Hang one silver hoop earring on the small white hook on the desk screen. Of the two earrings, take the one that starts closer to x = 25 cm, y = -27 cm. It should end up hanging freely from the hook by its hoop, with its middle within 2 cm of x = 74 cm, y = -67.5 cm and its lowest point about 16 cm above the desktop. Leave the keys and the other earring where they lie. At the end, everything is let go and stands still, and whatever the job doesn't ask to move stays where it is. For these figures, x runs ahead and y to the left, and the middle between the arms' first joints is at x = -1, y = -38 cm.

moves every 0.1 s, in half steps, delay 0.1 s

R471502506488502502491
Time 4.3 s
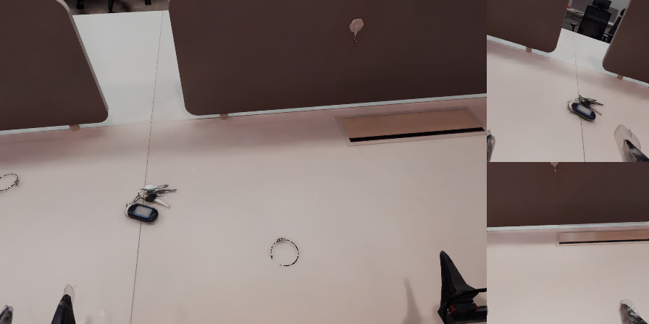C548 R585616308491508599600503509088 L434618290493508599595470509089

R440506514475502505491
R414504521456512510494
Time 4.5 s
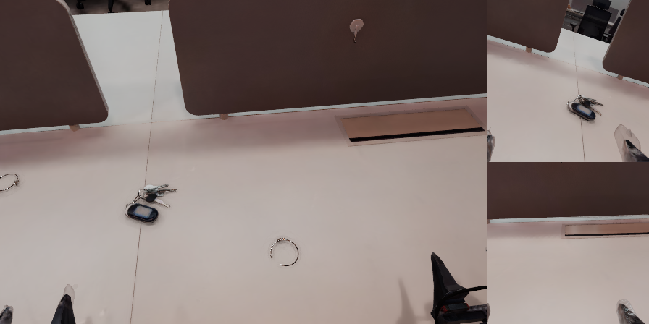C548 R578618308487519597599503512080 L434618290493508599595470509089

R402506525442522514500
R396518522431528517500
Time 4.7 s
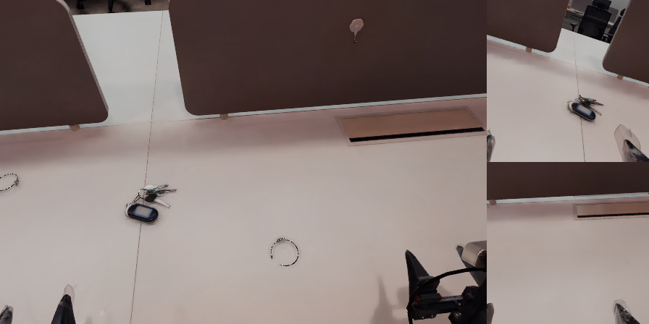C548 R570618310489532594599506510080 L434618290493508599595470509089

R401536517425530516500
R405548514421532514500
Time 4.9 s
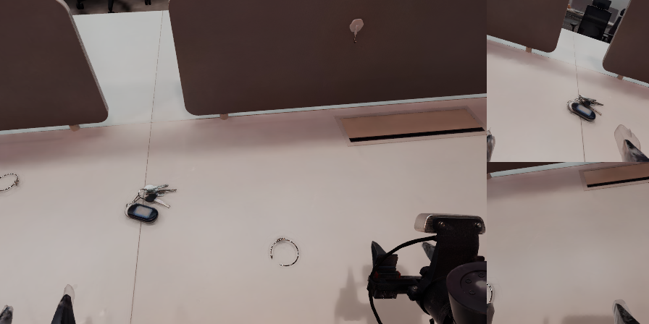C548 R559620313494553585599511501079 L434618290493508599595470509089

R406552510420532513500
R406558508420532509500
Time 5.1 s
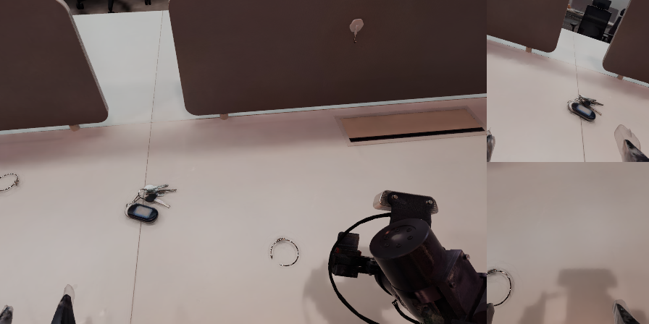C548 R549624315499572569598513488079 L434618290493508599595470509089

R408560508425530506500
R422558508437526502500
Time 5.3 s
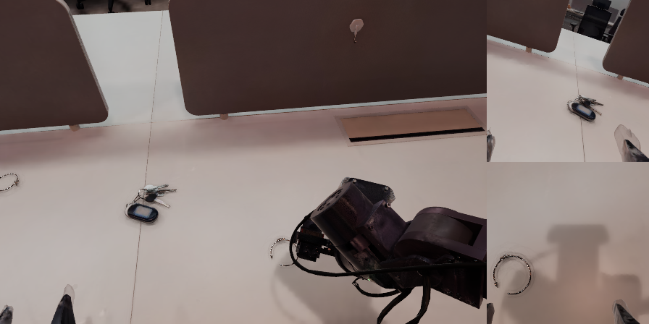C548 R538629317502587549596512476079 L434618290493508599595470509089

R432552509448522499500
R453538508466516497500
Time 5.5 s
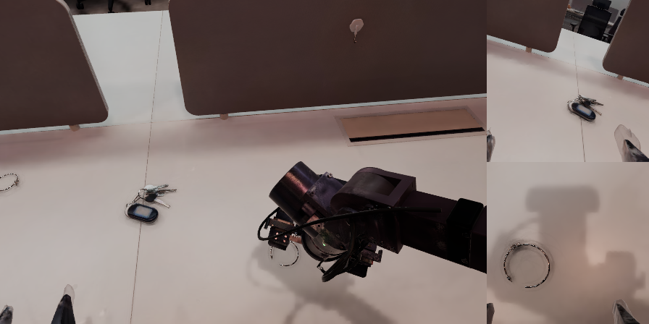C548 R530635319504595531594507467079 L434618290493508599595470509089

R467530506480510497500
R488512500490504497500
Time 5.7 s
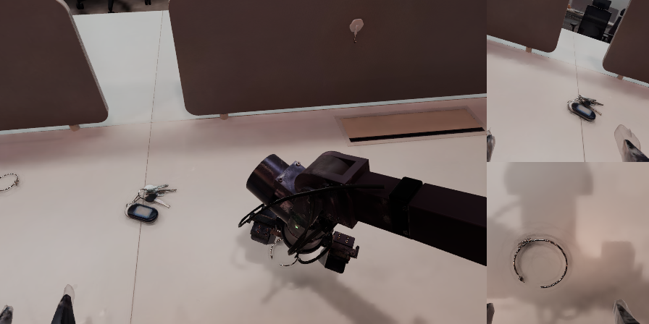C548 R525639320505598521593503463079 L434618290493508599595470509089

R498502498
R505496495
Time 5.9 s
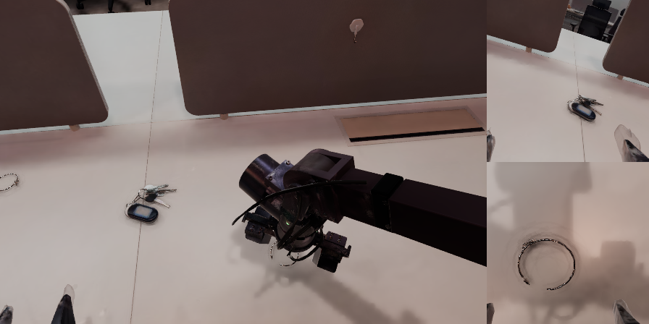C548 R523641321506598519592502462079 L434618290493508599595470509089

R504498497
R504498497
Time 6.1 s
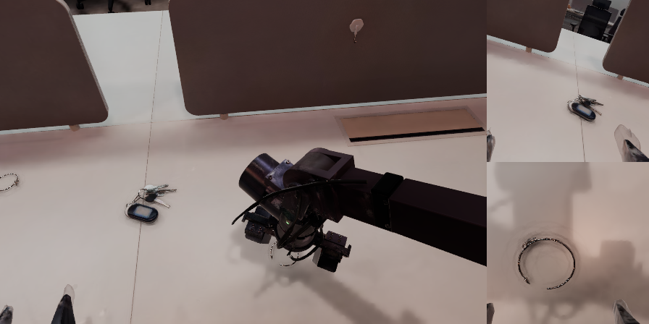C548 R523641321506598519592502462079 L434618290493508599595470509089

R504498497
R504498497
R504498497
R504496497
R504496497
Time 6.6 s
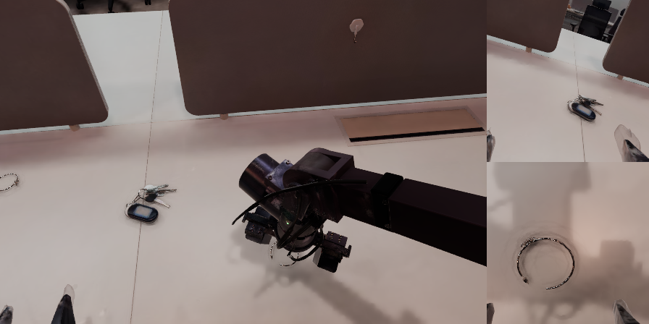C548 R524640321506598518592501462079 L434618290493508599595470509089

hold
hold
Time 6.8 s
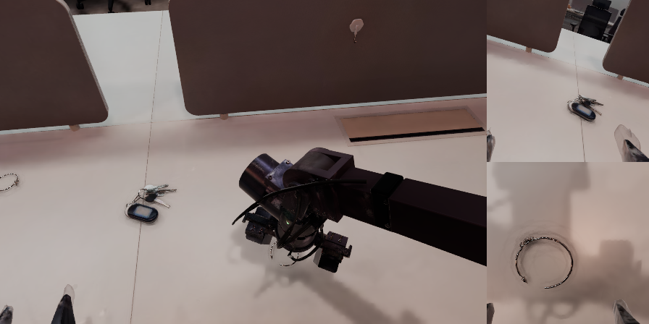C548 R524640321506598518592501462079 L434618290493508599595470509089

R497520510
R491540519
R493552525
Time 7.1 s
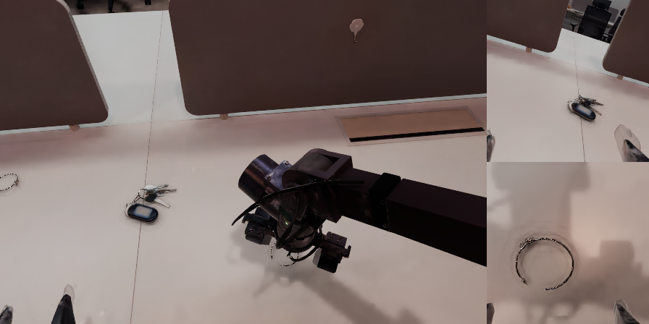C548 R523644322507598518592500461079 L434618290493508599595470509089

R495550524
R498540518
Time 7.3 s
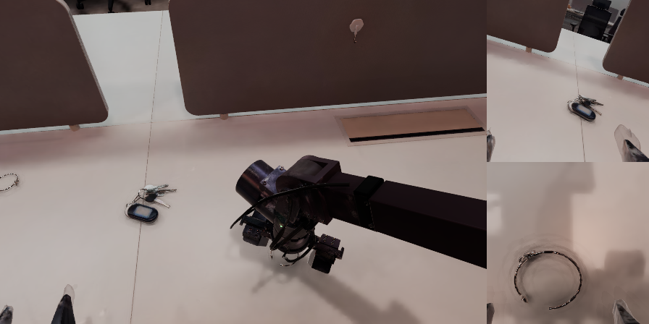C548 R522649324507598518592501461079 L434618290493508599595470509089

R500532512
R501516506
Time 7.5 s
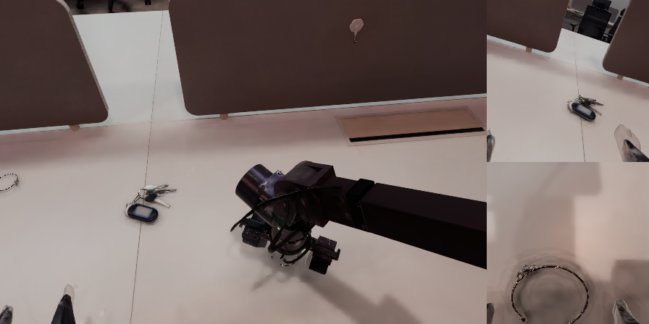C548 R522652325507598518592501461079 L434618290493508599595470509089

R501506504
hold
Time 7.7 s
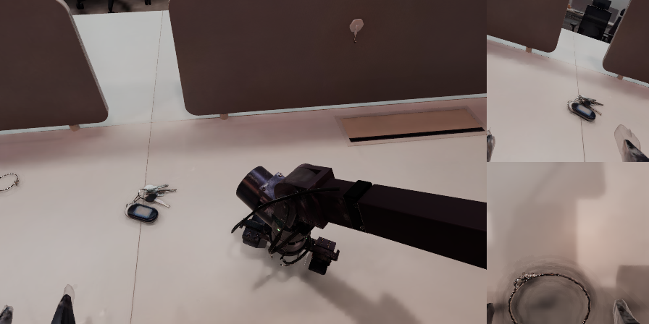C548 R522652325507598518592501461079 L434618290493508599595470509089

hold
R502508500500500500495
R504512501500500500495
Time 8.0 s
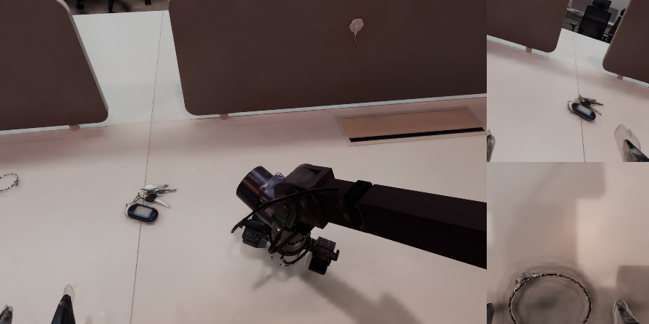C548 R522653325507598518592501461079 L434618290493508599595470509089

R504510501500500500493
R502508502500500500493
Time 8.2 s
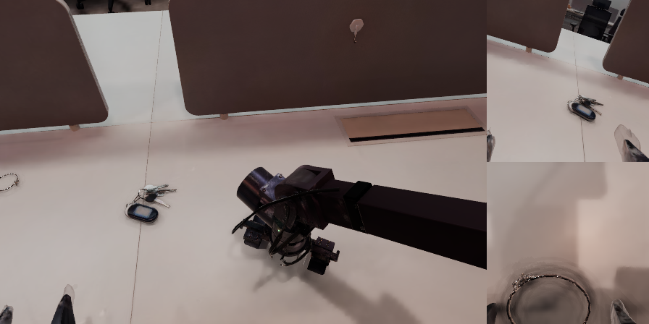C548 R523653325507598518592501461074 L434618290493508599595470509089

R500508502500500502493
R497508504500500502493
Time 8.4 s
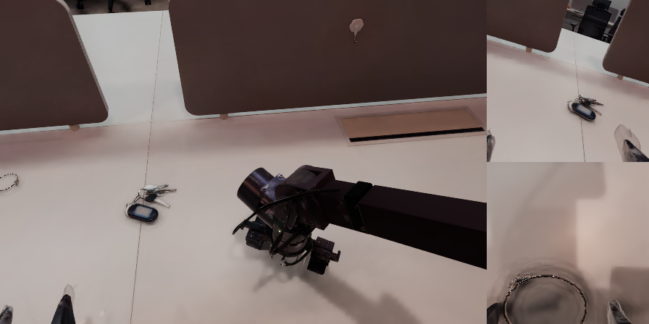C548 R523653325508598518592500461070 L434618290493508599595470509089

R496508503502500502493
R496508503501500504493
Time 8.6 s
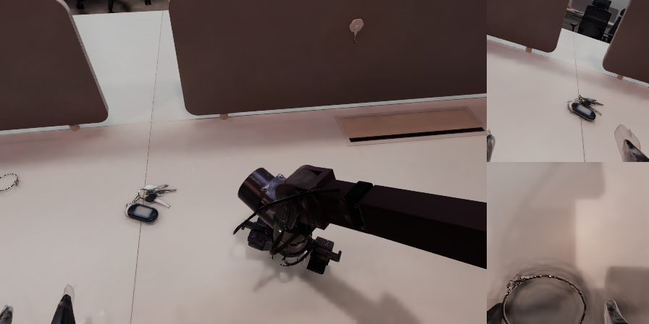C548 R524653324508598518592500461064 L434618290493508599595470509089

R494506503501500504493
R493506505501500504493
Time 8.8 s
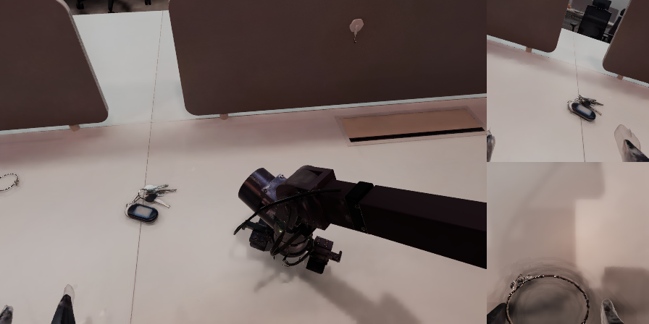C548 R524653324508598518592500461060 L434618290493508599595470509089

R491508505501500504493
R492508503499500504493
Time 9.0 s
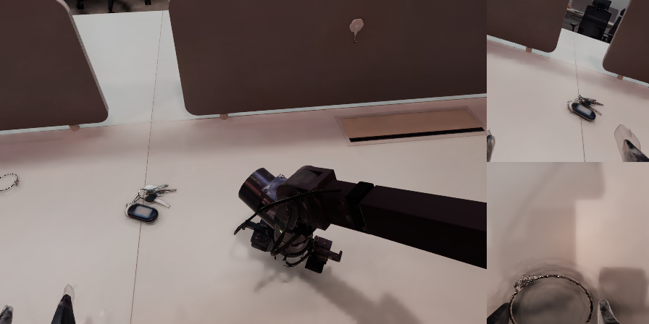C548 R524653325508598518592500461056 L434618290493508599595470509089

R492508503499500504493
R492508503499500504493
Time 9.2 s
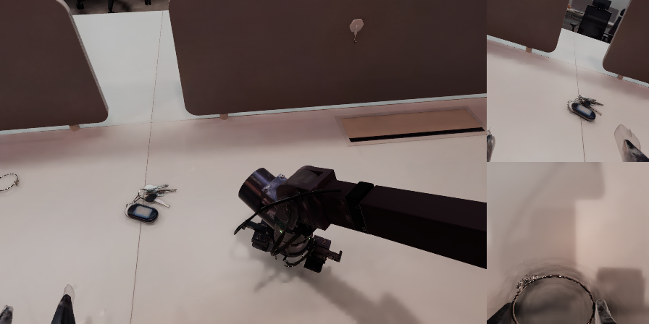C548 R524653325508598519592500461054 L434618290493508599595470509089

R492506503499500504495
R494508501499500504495
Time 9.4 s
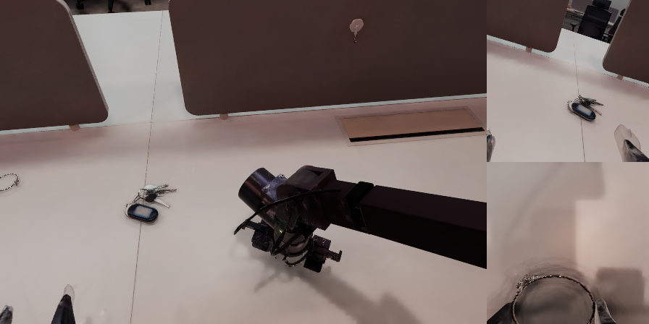C548 R524653325508598519592500461054 L434618290493508599595470509089

R494508501499500504506
R494508501
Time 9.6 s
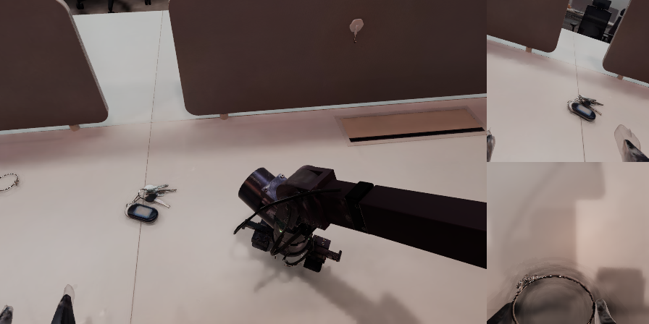C548 R524653325508598519592500461054 L434618290493508599595470509089

R496488503501498504500
R496468503504498503500
R509432523514492502500
R522404543524486501500
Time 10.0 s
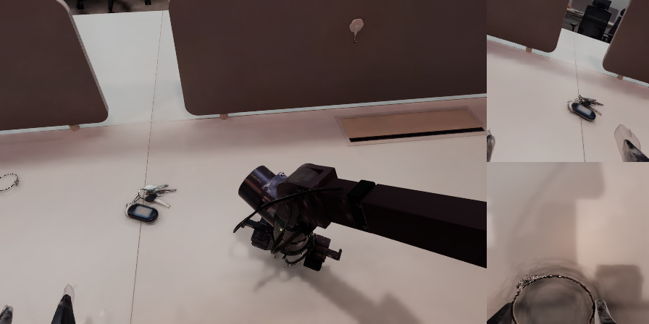C548 R523650325507598520592501462054 L434618290493508599595470509089

R543394574537478497500
R558396597543474492500
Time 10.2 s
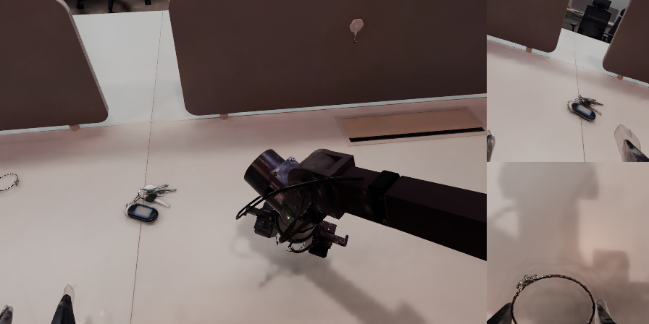C548 R526639331504595530595506469054 L434618290493508599595470509089

R564404611552472489500
R563412617556470487500
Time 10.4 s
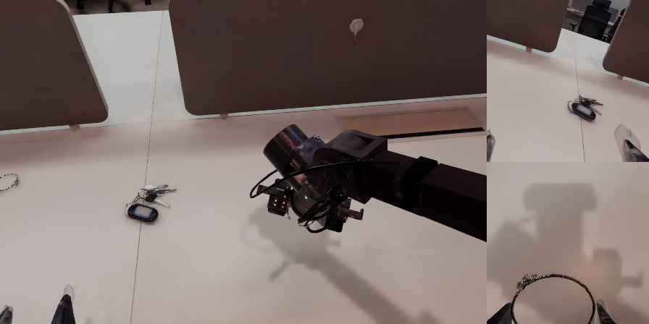C548 R531632339503591541597508475054 L434618290493508599595470509089

R560420623558468486500
R559422629563468484500
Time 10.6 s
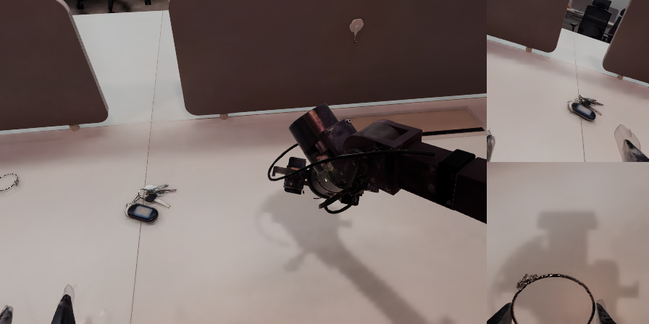C548 R538624352501581558599508488054 L434618290493508599595470509089

R559424631565472480500
R559424633565474478500
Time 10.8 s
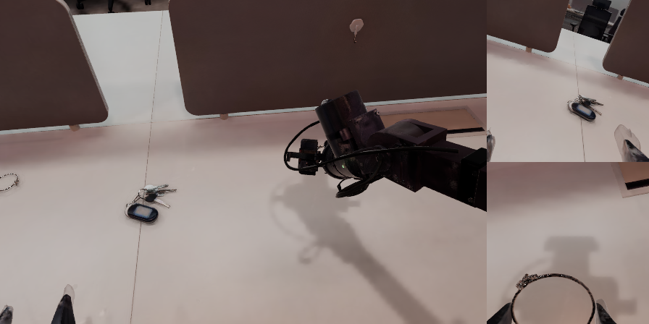C548 R545619364499569572600503498054 L434618290493508599595470509089

R557426635565476478500
R552434636563476478500
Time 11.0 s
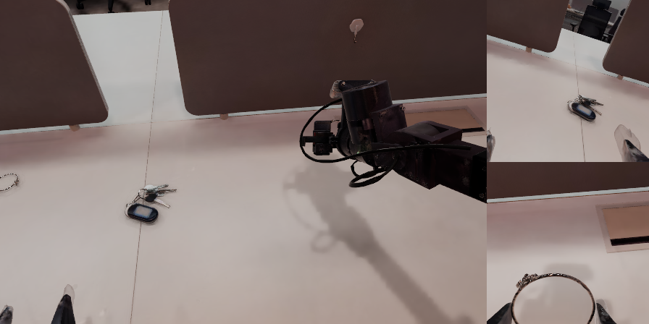C548 R551613376498554584600497505054 L434618290493508599595470509089

R551444634558480477500
R551440634558482477500
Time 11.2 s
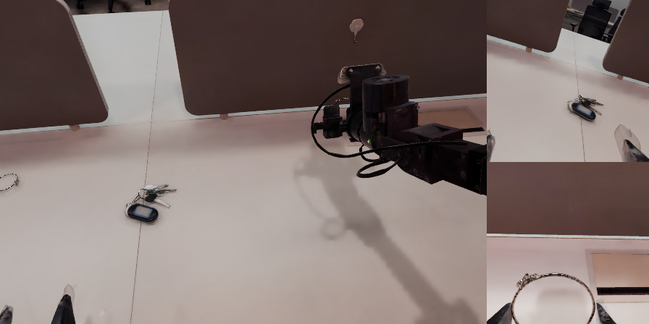C548 R555612386496544590599491509054 L434618290493508599595470509089

R546440625553486481500
R541448616547490484500
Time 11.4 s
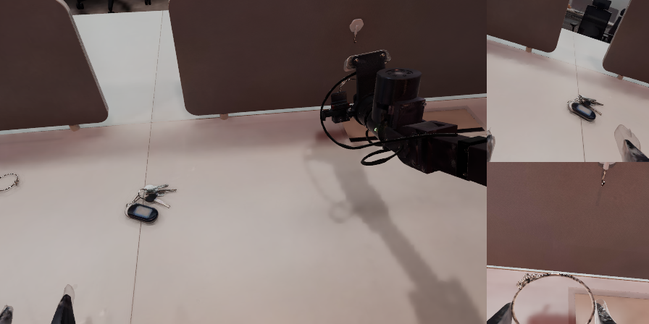C548 R562608401494526596598481511054 L434618290493508599595470509089

R531460599532492490500
R525468584521494493500
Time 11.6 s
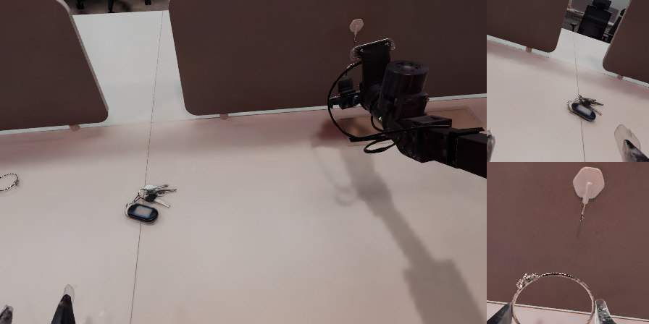C548 R565606409494519598597477511054 L434618290493508599595470509089

R518474561512496498500
R514484546
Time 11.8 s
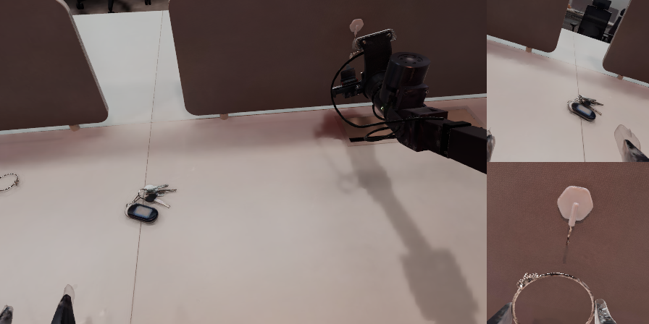C548 R568605417493513599596475511054 L434618290493508599595470509089

R505490525
R501492508
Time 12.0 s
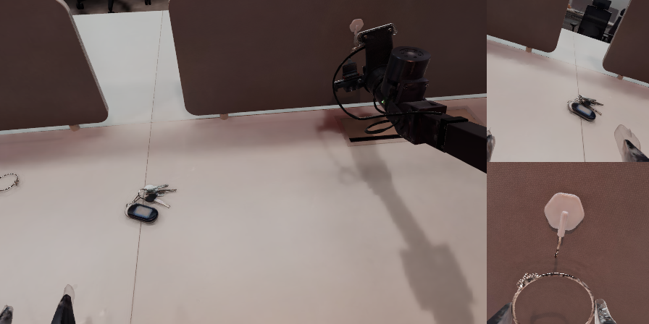C548 R569604421492513599596475511054 L434618290493508599595470509089

R498488502
R498486502
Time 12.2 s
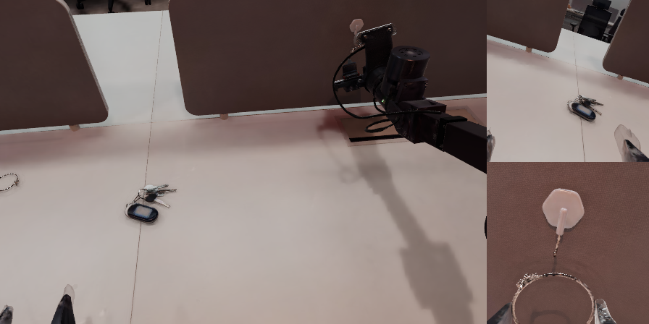C548 R569605422492513599596475511054 L434618290493508599595470509089

R498486502
R498488500
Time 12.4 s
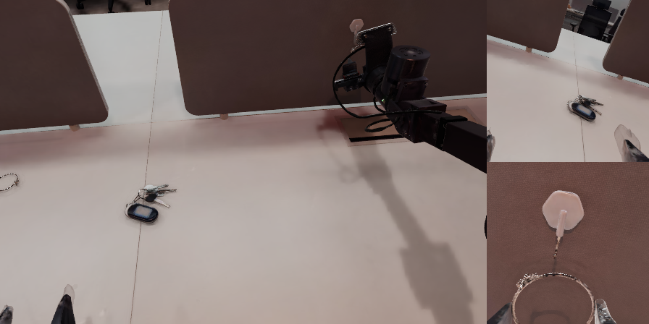C548 R569604422492513599596475511054 L434618290493508599595470509089

R498488500
R498488500
R498488500
R498488500
R498488502
R500490500
R500492500
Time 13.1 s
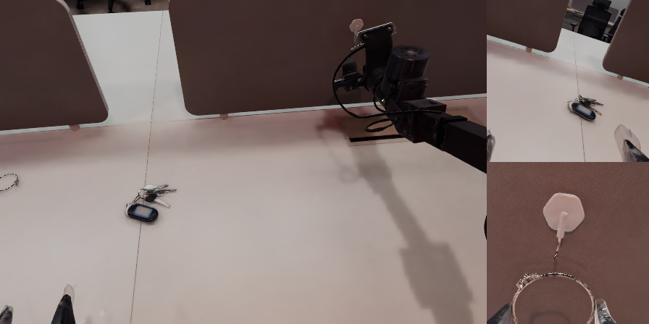C548 R569604422492513599596475511054 L434618290493508599595470509089

R500492500
R500492500
R500492500
R500492500
R500494500
R500494500
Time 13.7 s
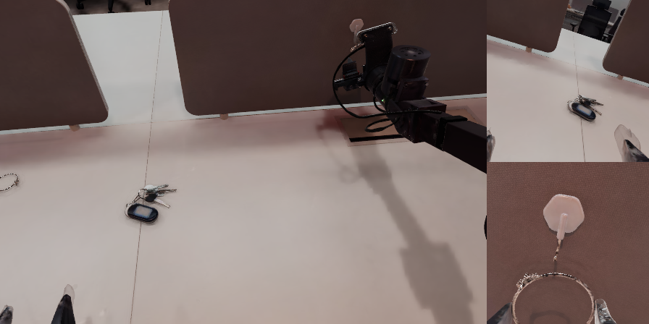C548 R569604422492512599596475511054 L434618290493508599595470509089

R500494500
R500496500
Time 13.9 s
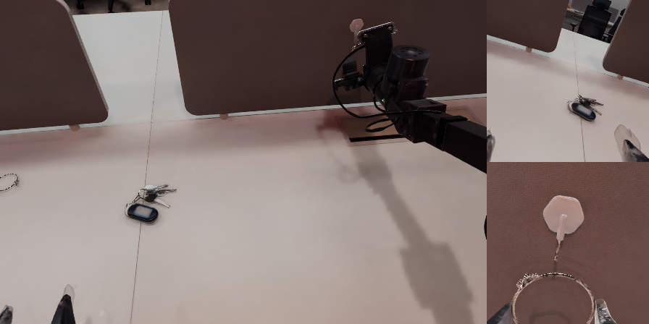C548 R569604422492512599596475511054 L434618290493508599595470509089

R500496500
R500496500
R500496500
R500496500
R500496500
R500496500
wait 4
R498500514
R496500528
R495514534
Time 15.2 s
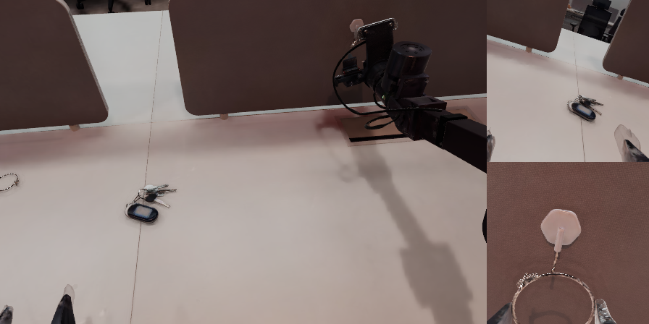C548 R568601423492509599596475510054 L434618290493508599595470509089

R495530534492500499500
R496530528492500499500
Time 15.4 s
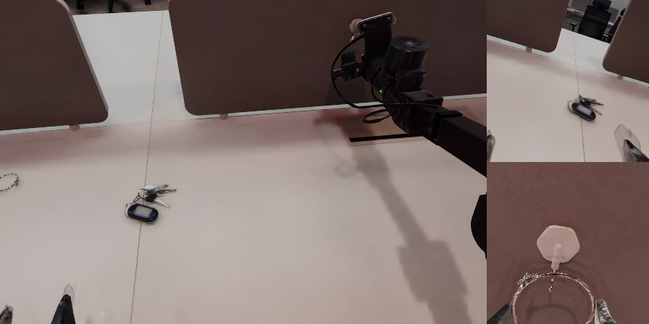C548 R568601428492509599596475510054 L434618290493508599595470509089

R499522522492500499500
R500520512494500499500
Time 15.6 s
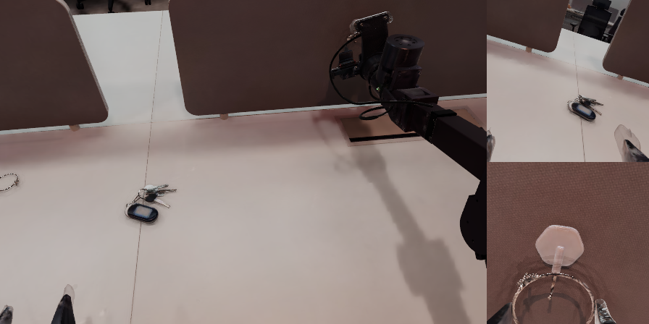C548 R567601430492509599596475511054 L434618290493508599595470509089

R499522504494500499500
R500522502
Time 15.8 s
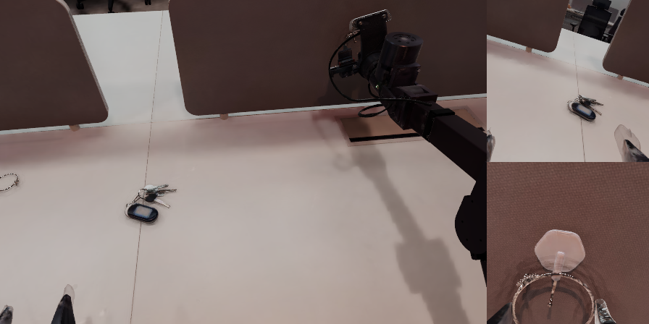C548 R567601430491510599596475511054 L434618290493508599595470509089

R500520502
R500520500
R500520500
R502520502
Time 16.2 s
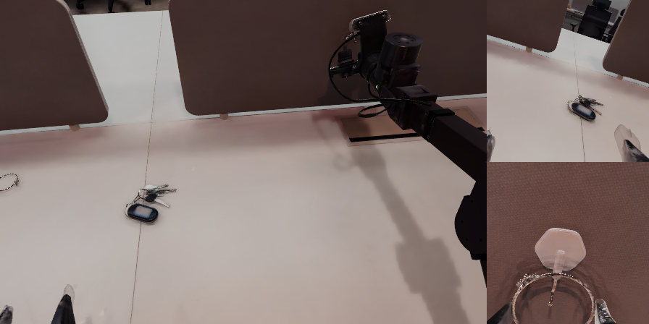C548 R567601430491510599596475511054 L434618290493508599595470509089

R502516502
R500516500
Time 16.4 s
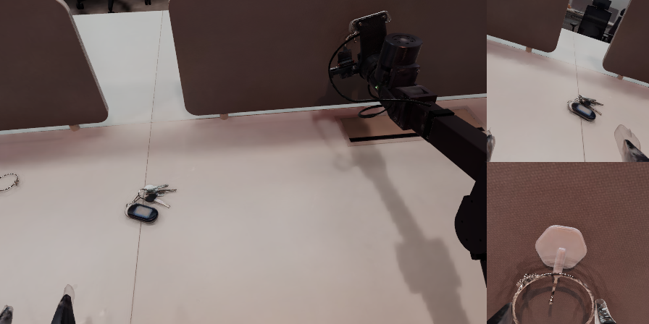C548 R567601430491510599596475511054 L434618290493508599595470509089

R500518500
R502518500
R500516502
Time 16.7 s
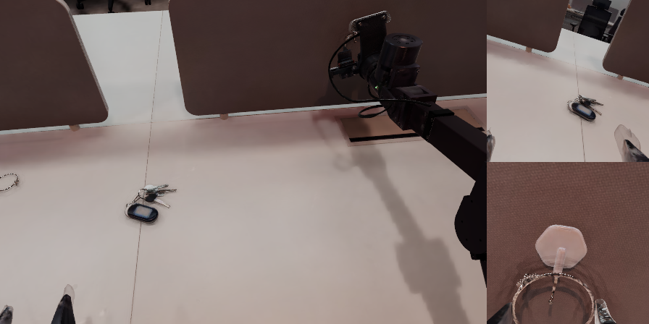C548 R567602430491510599596475511054 L434618290493508599595470509089

R500516502
R500514500
R500514500
R500514500
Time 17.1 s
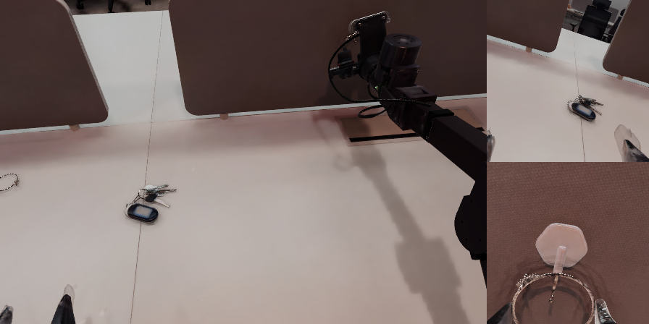C548 R567602430491510599596475511054 L434618290493508599595470509089

R500510500
R502510500
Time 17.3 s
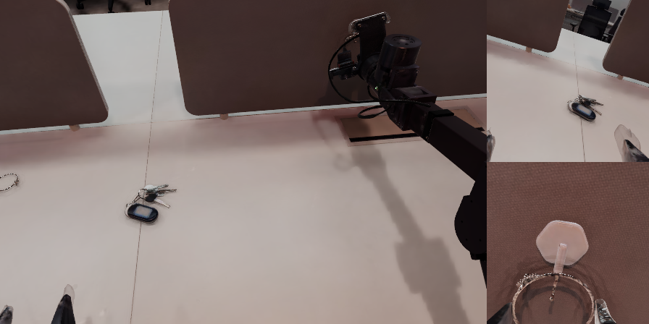C548 R567602430491511599596475511054 L434618290493508599595470509089

R502510502
R500510502
R500510500
R500512500
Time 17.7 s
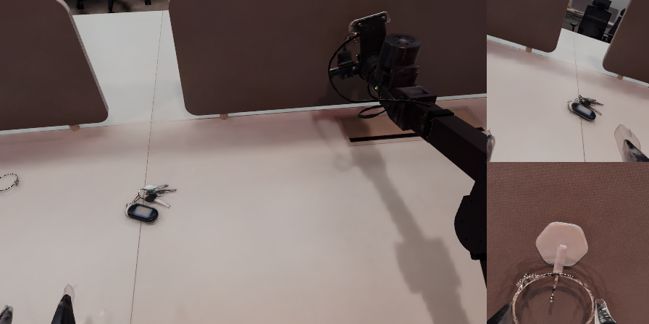C548 R567602430491511599596475511054 L434618290493508599595470509089

R502512500
R500510500
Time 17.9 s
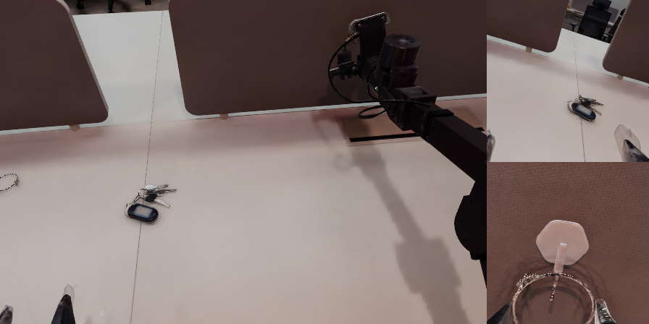C548 R567602430491511599596475511054 L434618290493508599595470509089

R500510500
R500508502
R502508502
R502514500
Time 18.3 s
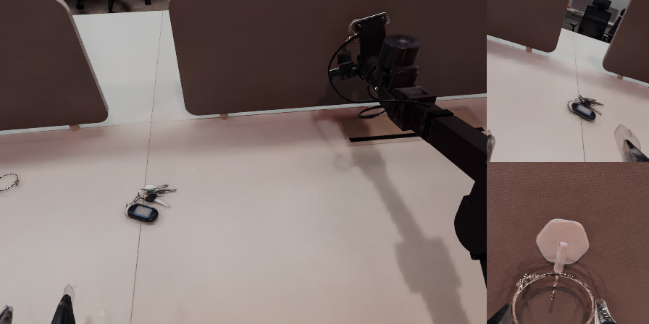C548 R567602430491511599596475511054 L434618290493508599595470509089

R500524500
R500528502
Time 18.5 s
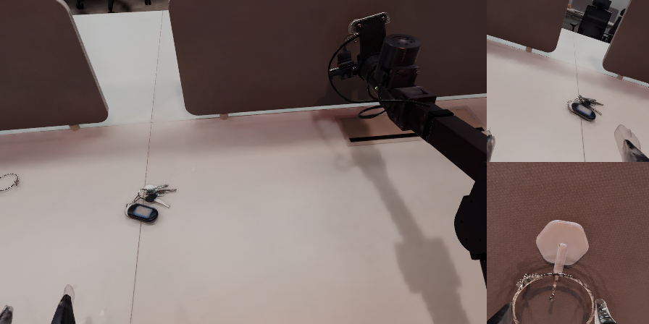C548 R567603430491511599596475511054 L434618290493508599595470509089

R502522502
R502520502
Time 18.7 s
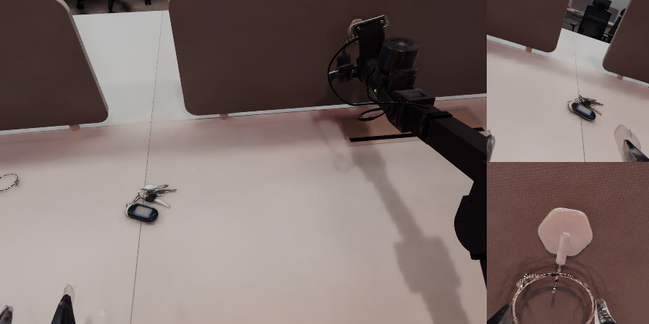C548 R567604430491511599596475511054 L434618290493508599595470509089

R500524500
R500518500
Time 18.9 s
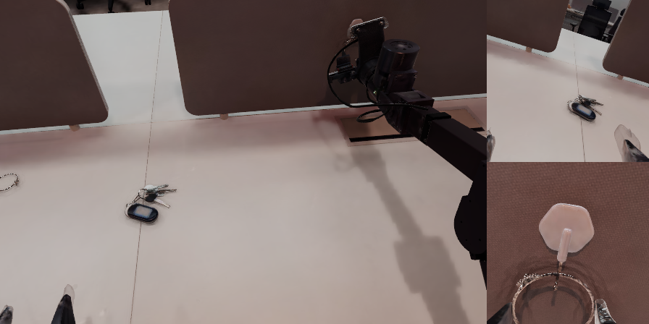C548 R567605430491511599596475511054 L434618290493508599595470509089

R500514502
R500508502
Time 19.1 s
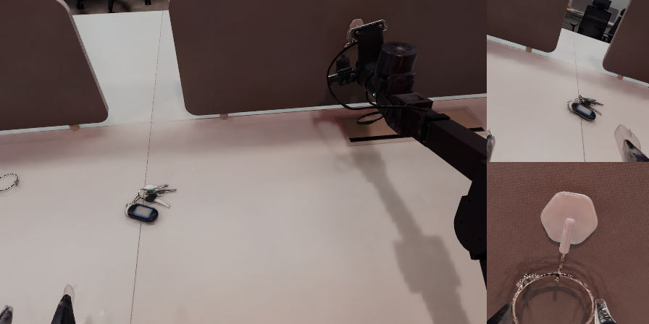C548 R567606430491511599596475511054 L434618290493508599595470509089

R500508502
R500508502
R500508502
R500508502
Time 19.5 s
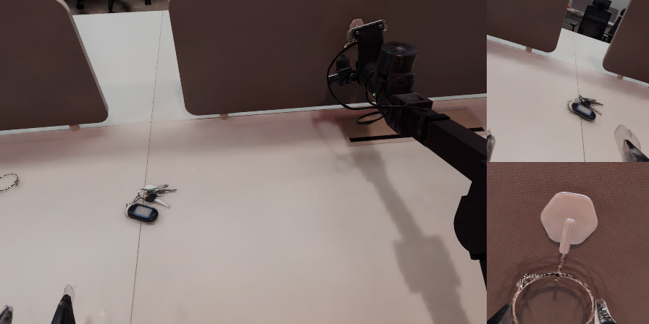C548 R567606430491511599596475511054 L434618290493508599595470509089

R500506500
R500504500
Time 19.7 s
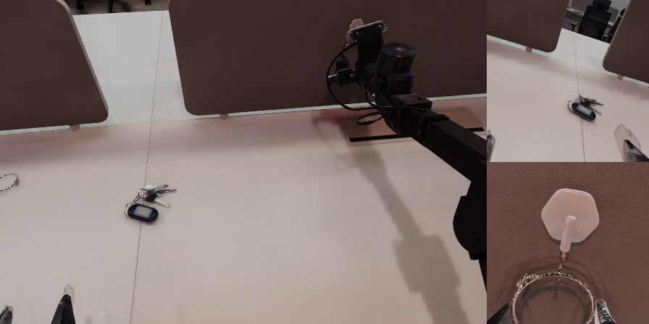C548 R567607430491511599596475511054 L434618290493508599595470509089

R500504500
R500504500
R500504500
R500504500
R500504500
R500504500
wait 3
R500504500498500500533
R500502500498500500533
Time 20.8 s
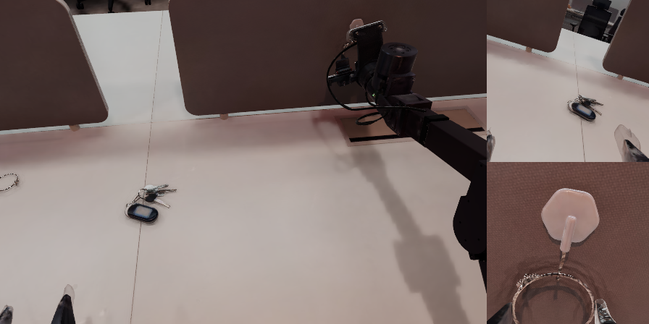C548 R567607430491511599596475511059 L434618290493508599595470509089

R500502500500500500521
hold
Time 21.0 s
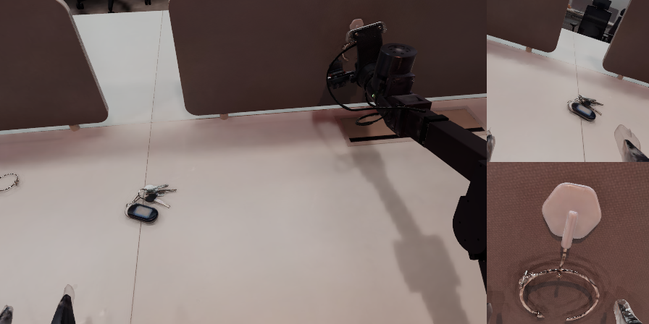C548 R567608430491512599596475512085 L434618290493508599595470509089

hold
hold
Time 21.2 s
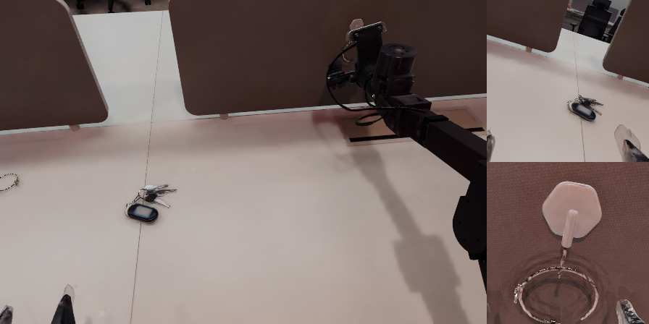C548 R567608430491512599596475511085 L434618290493508599595470509089

hold
hold
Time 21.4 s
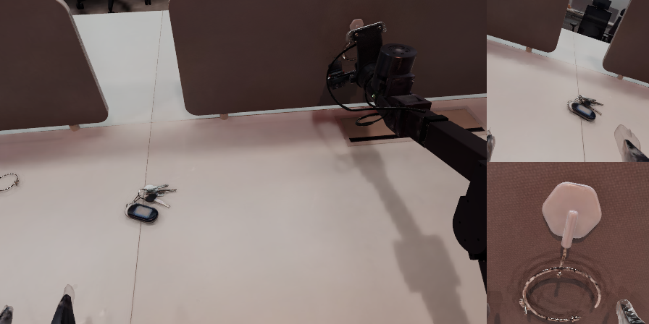C548 R567608430491512599596475511085 L434618290493508599595470509089

hold
R503498480
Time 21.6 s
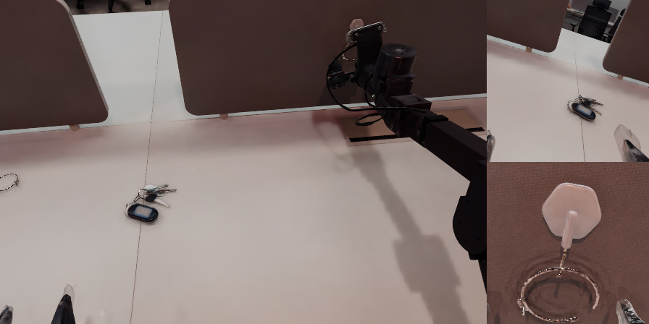C548 R567607430491512599596475511085 L434618290493508599595470509089

R505496460
R507480434
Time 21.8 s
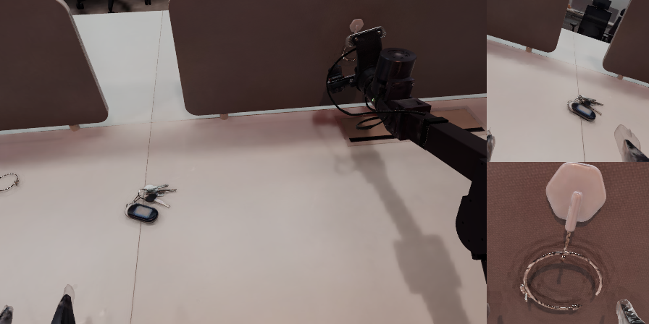C548 R568611428491514599596475512085 L434618290493508599595470509089

R509460418508500501500
R508460426508500501500
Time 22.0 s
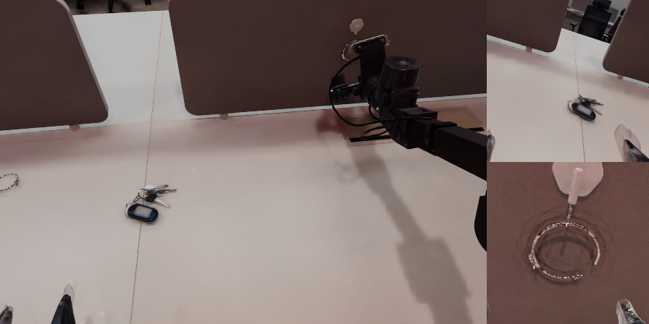C548 R569610419491515599596475512085 L434618290493508599595470509089

R506470442506500501500
R502480468
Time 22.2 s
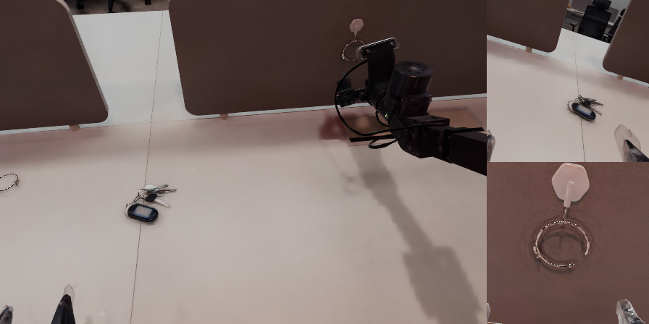C548 R570608414491514599596475512085 L434618290493508599595470509089

R498484488
R496486497
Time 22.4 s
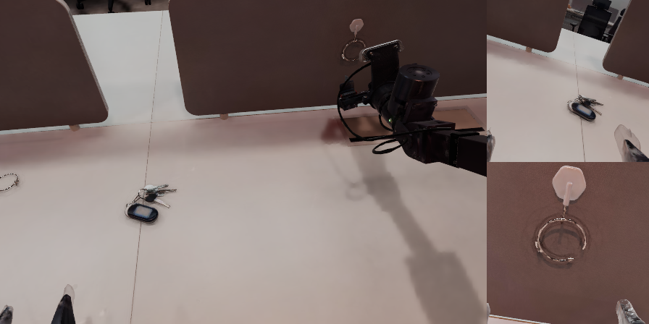C548 R570608412491513599596475512085 L434618290493508599595470509089

R498488498
R498486498
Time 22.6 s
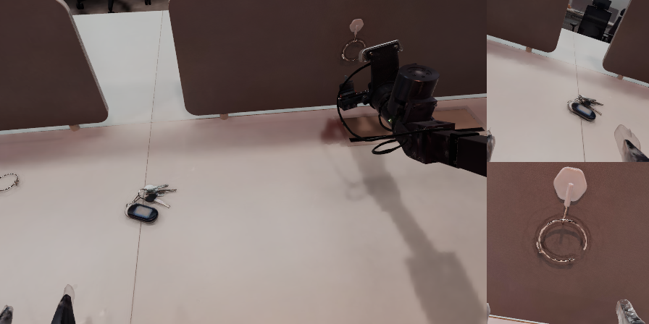C548 R570608412491513599596475512085 L434618290493508599595470509089

R498486498
R500488498
R500488498
R498486498
R498486498
R500486498
R500486498
R498486498
R498486498
R500486498
R500486498
R500486498
R498486498
R500488498
R500490498
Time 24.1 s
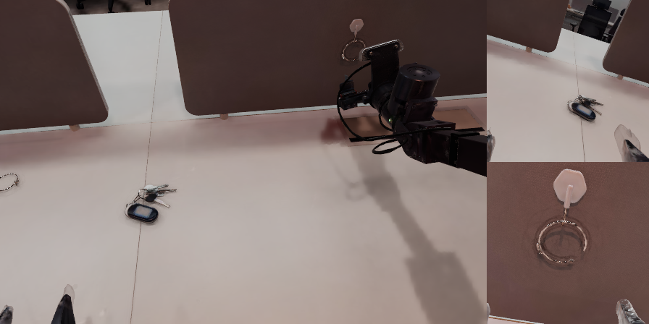C548 R570607411491513599596475512085 L434618290493508599595470509089

R500492500
R500492500
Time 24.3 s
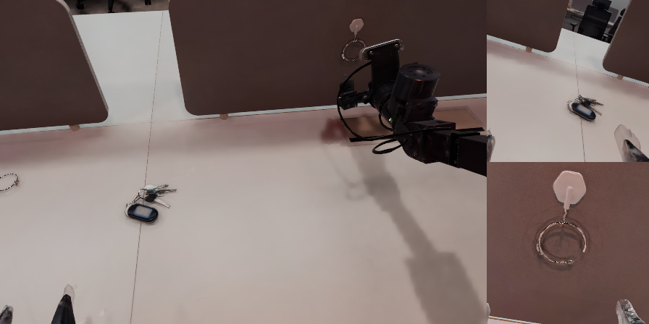C548 R570607411491513599596475512085 L434618290493508599595470509089

R500492500
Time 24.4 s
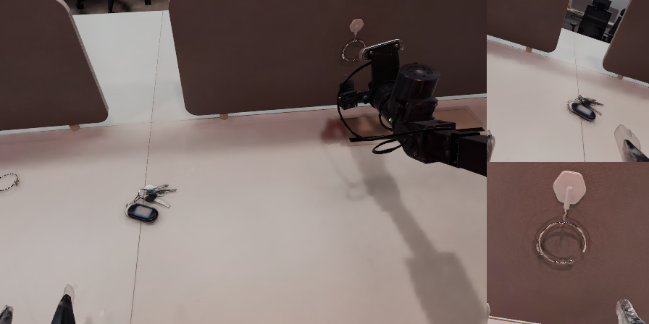C548 R570607411491513599596475512085 L434618290493508599595470509089

done
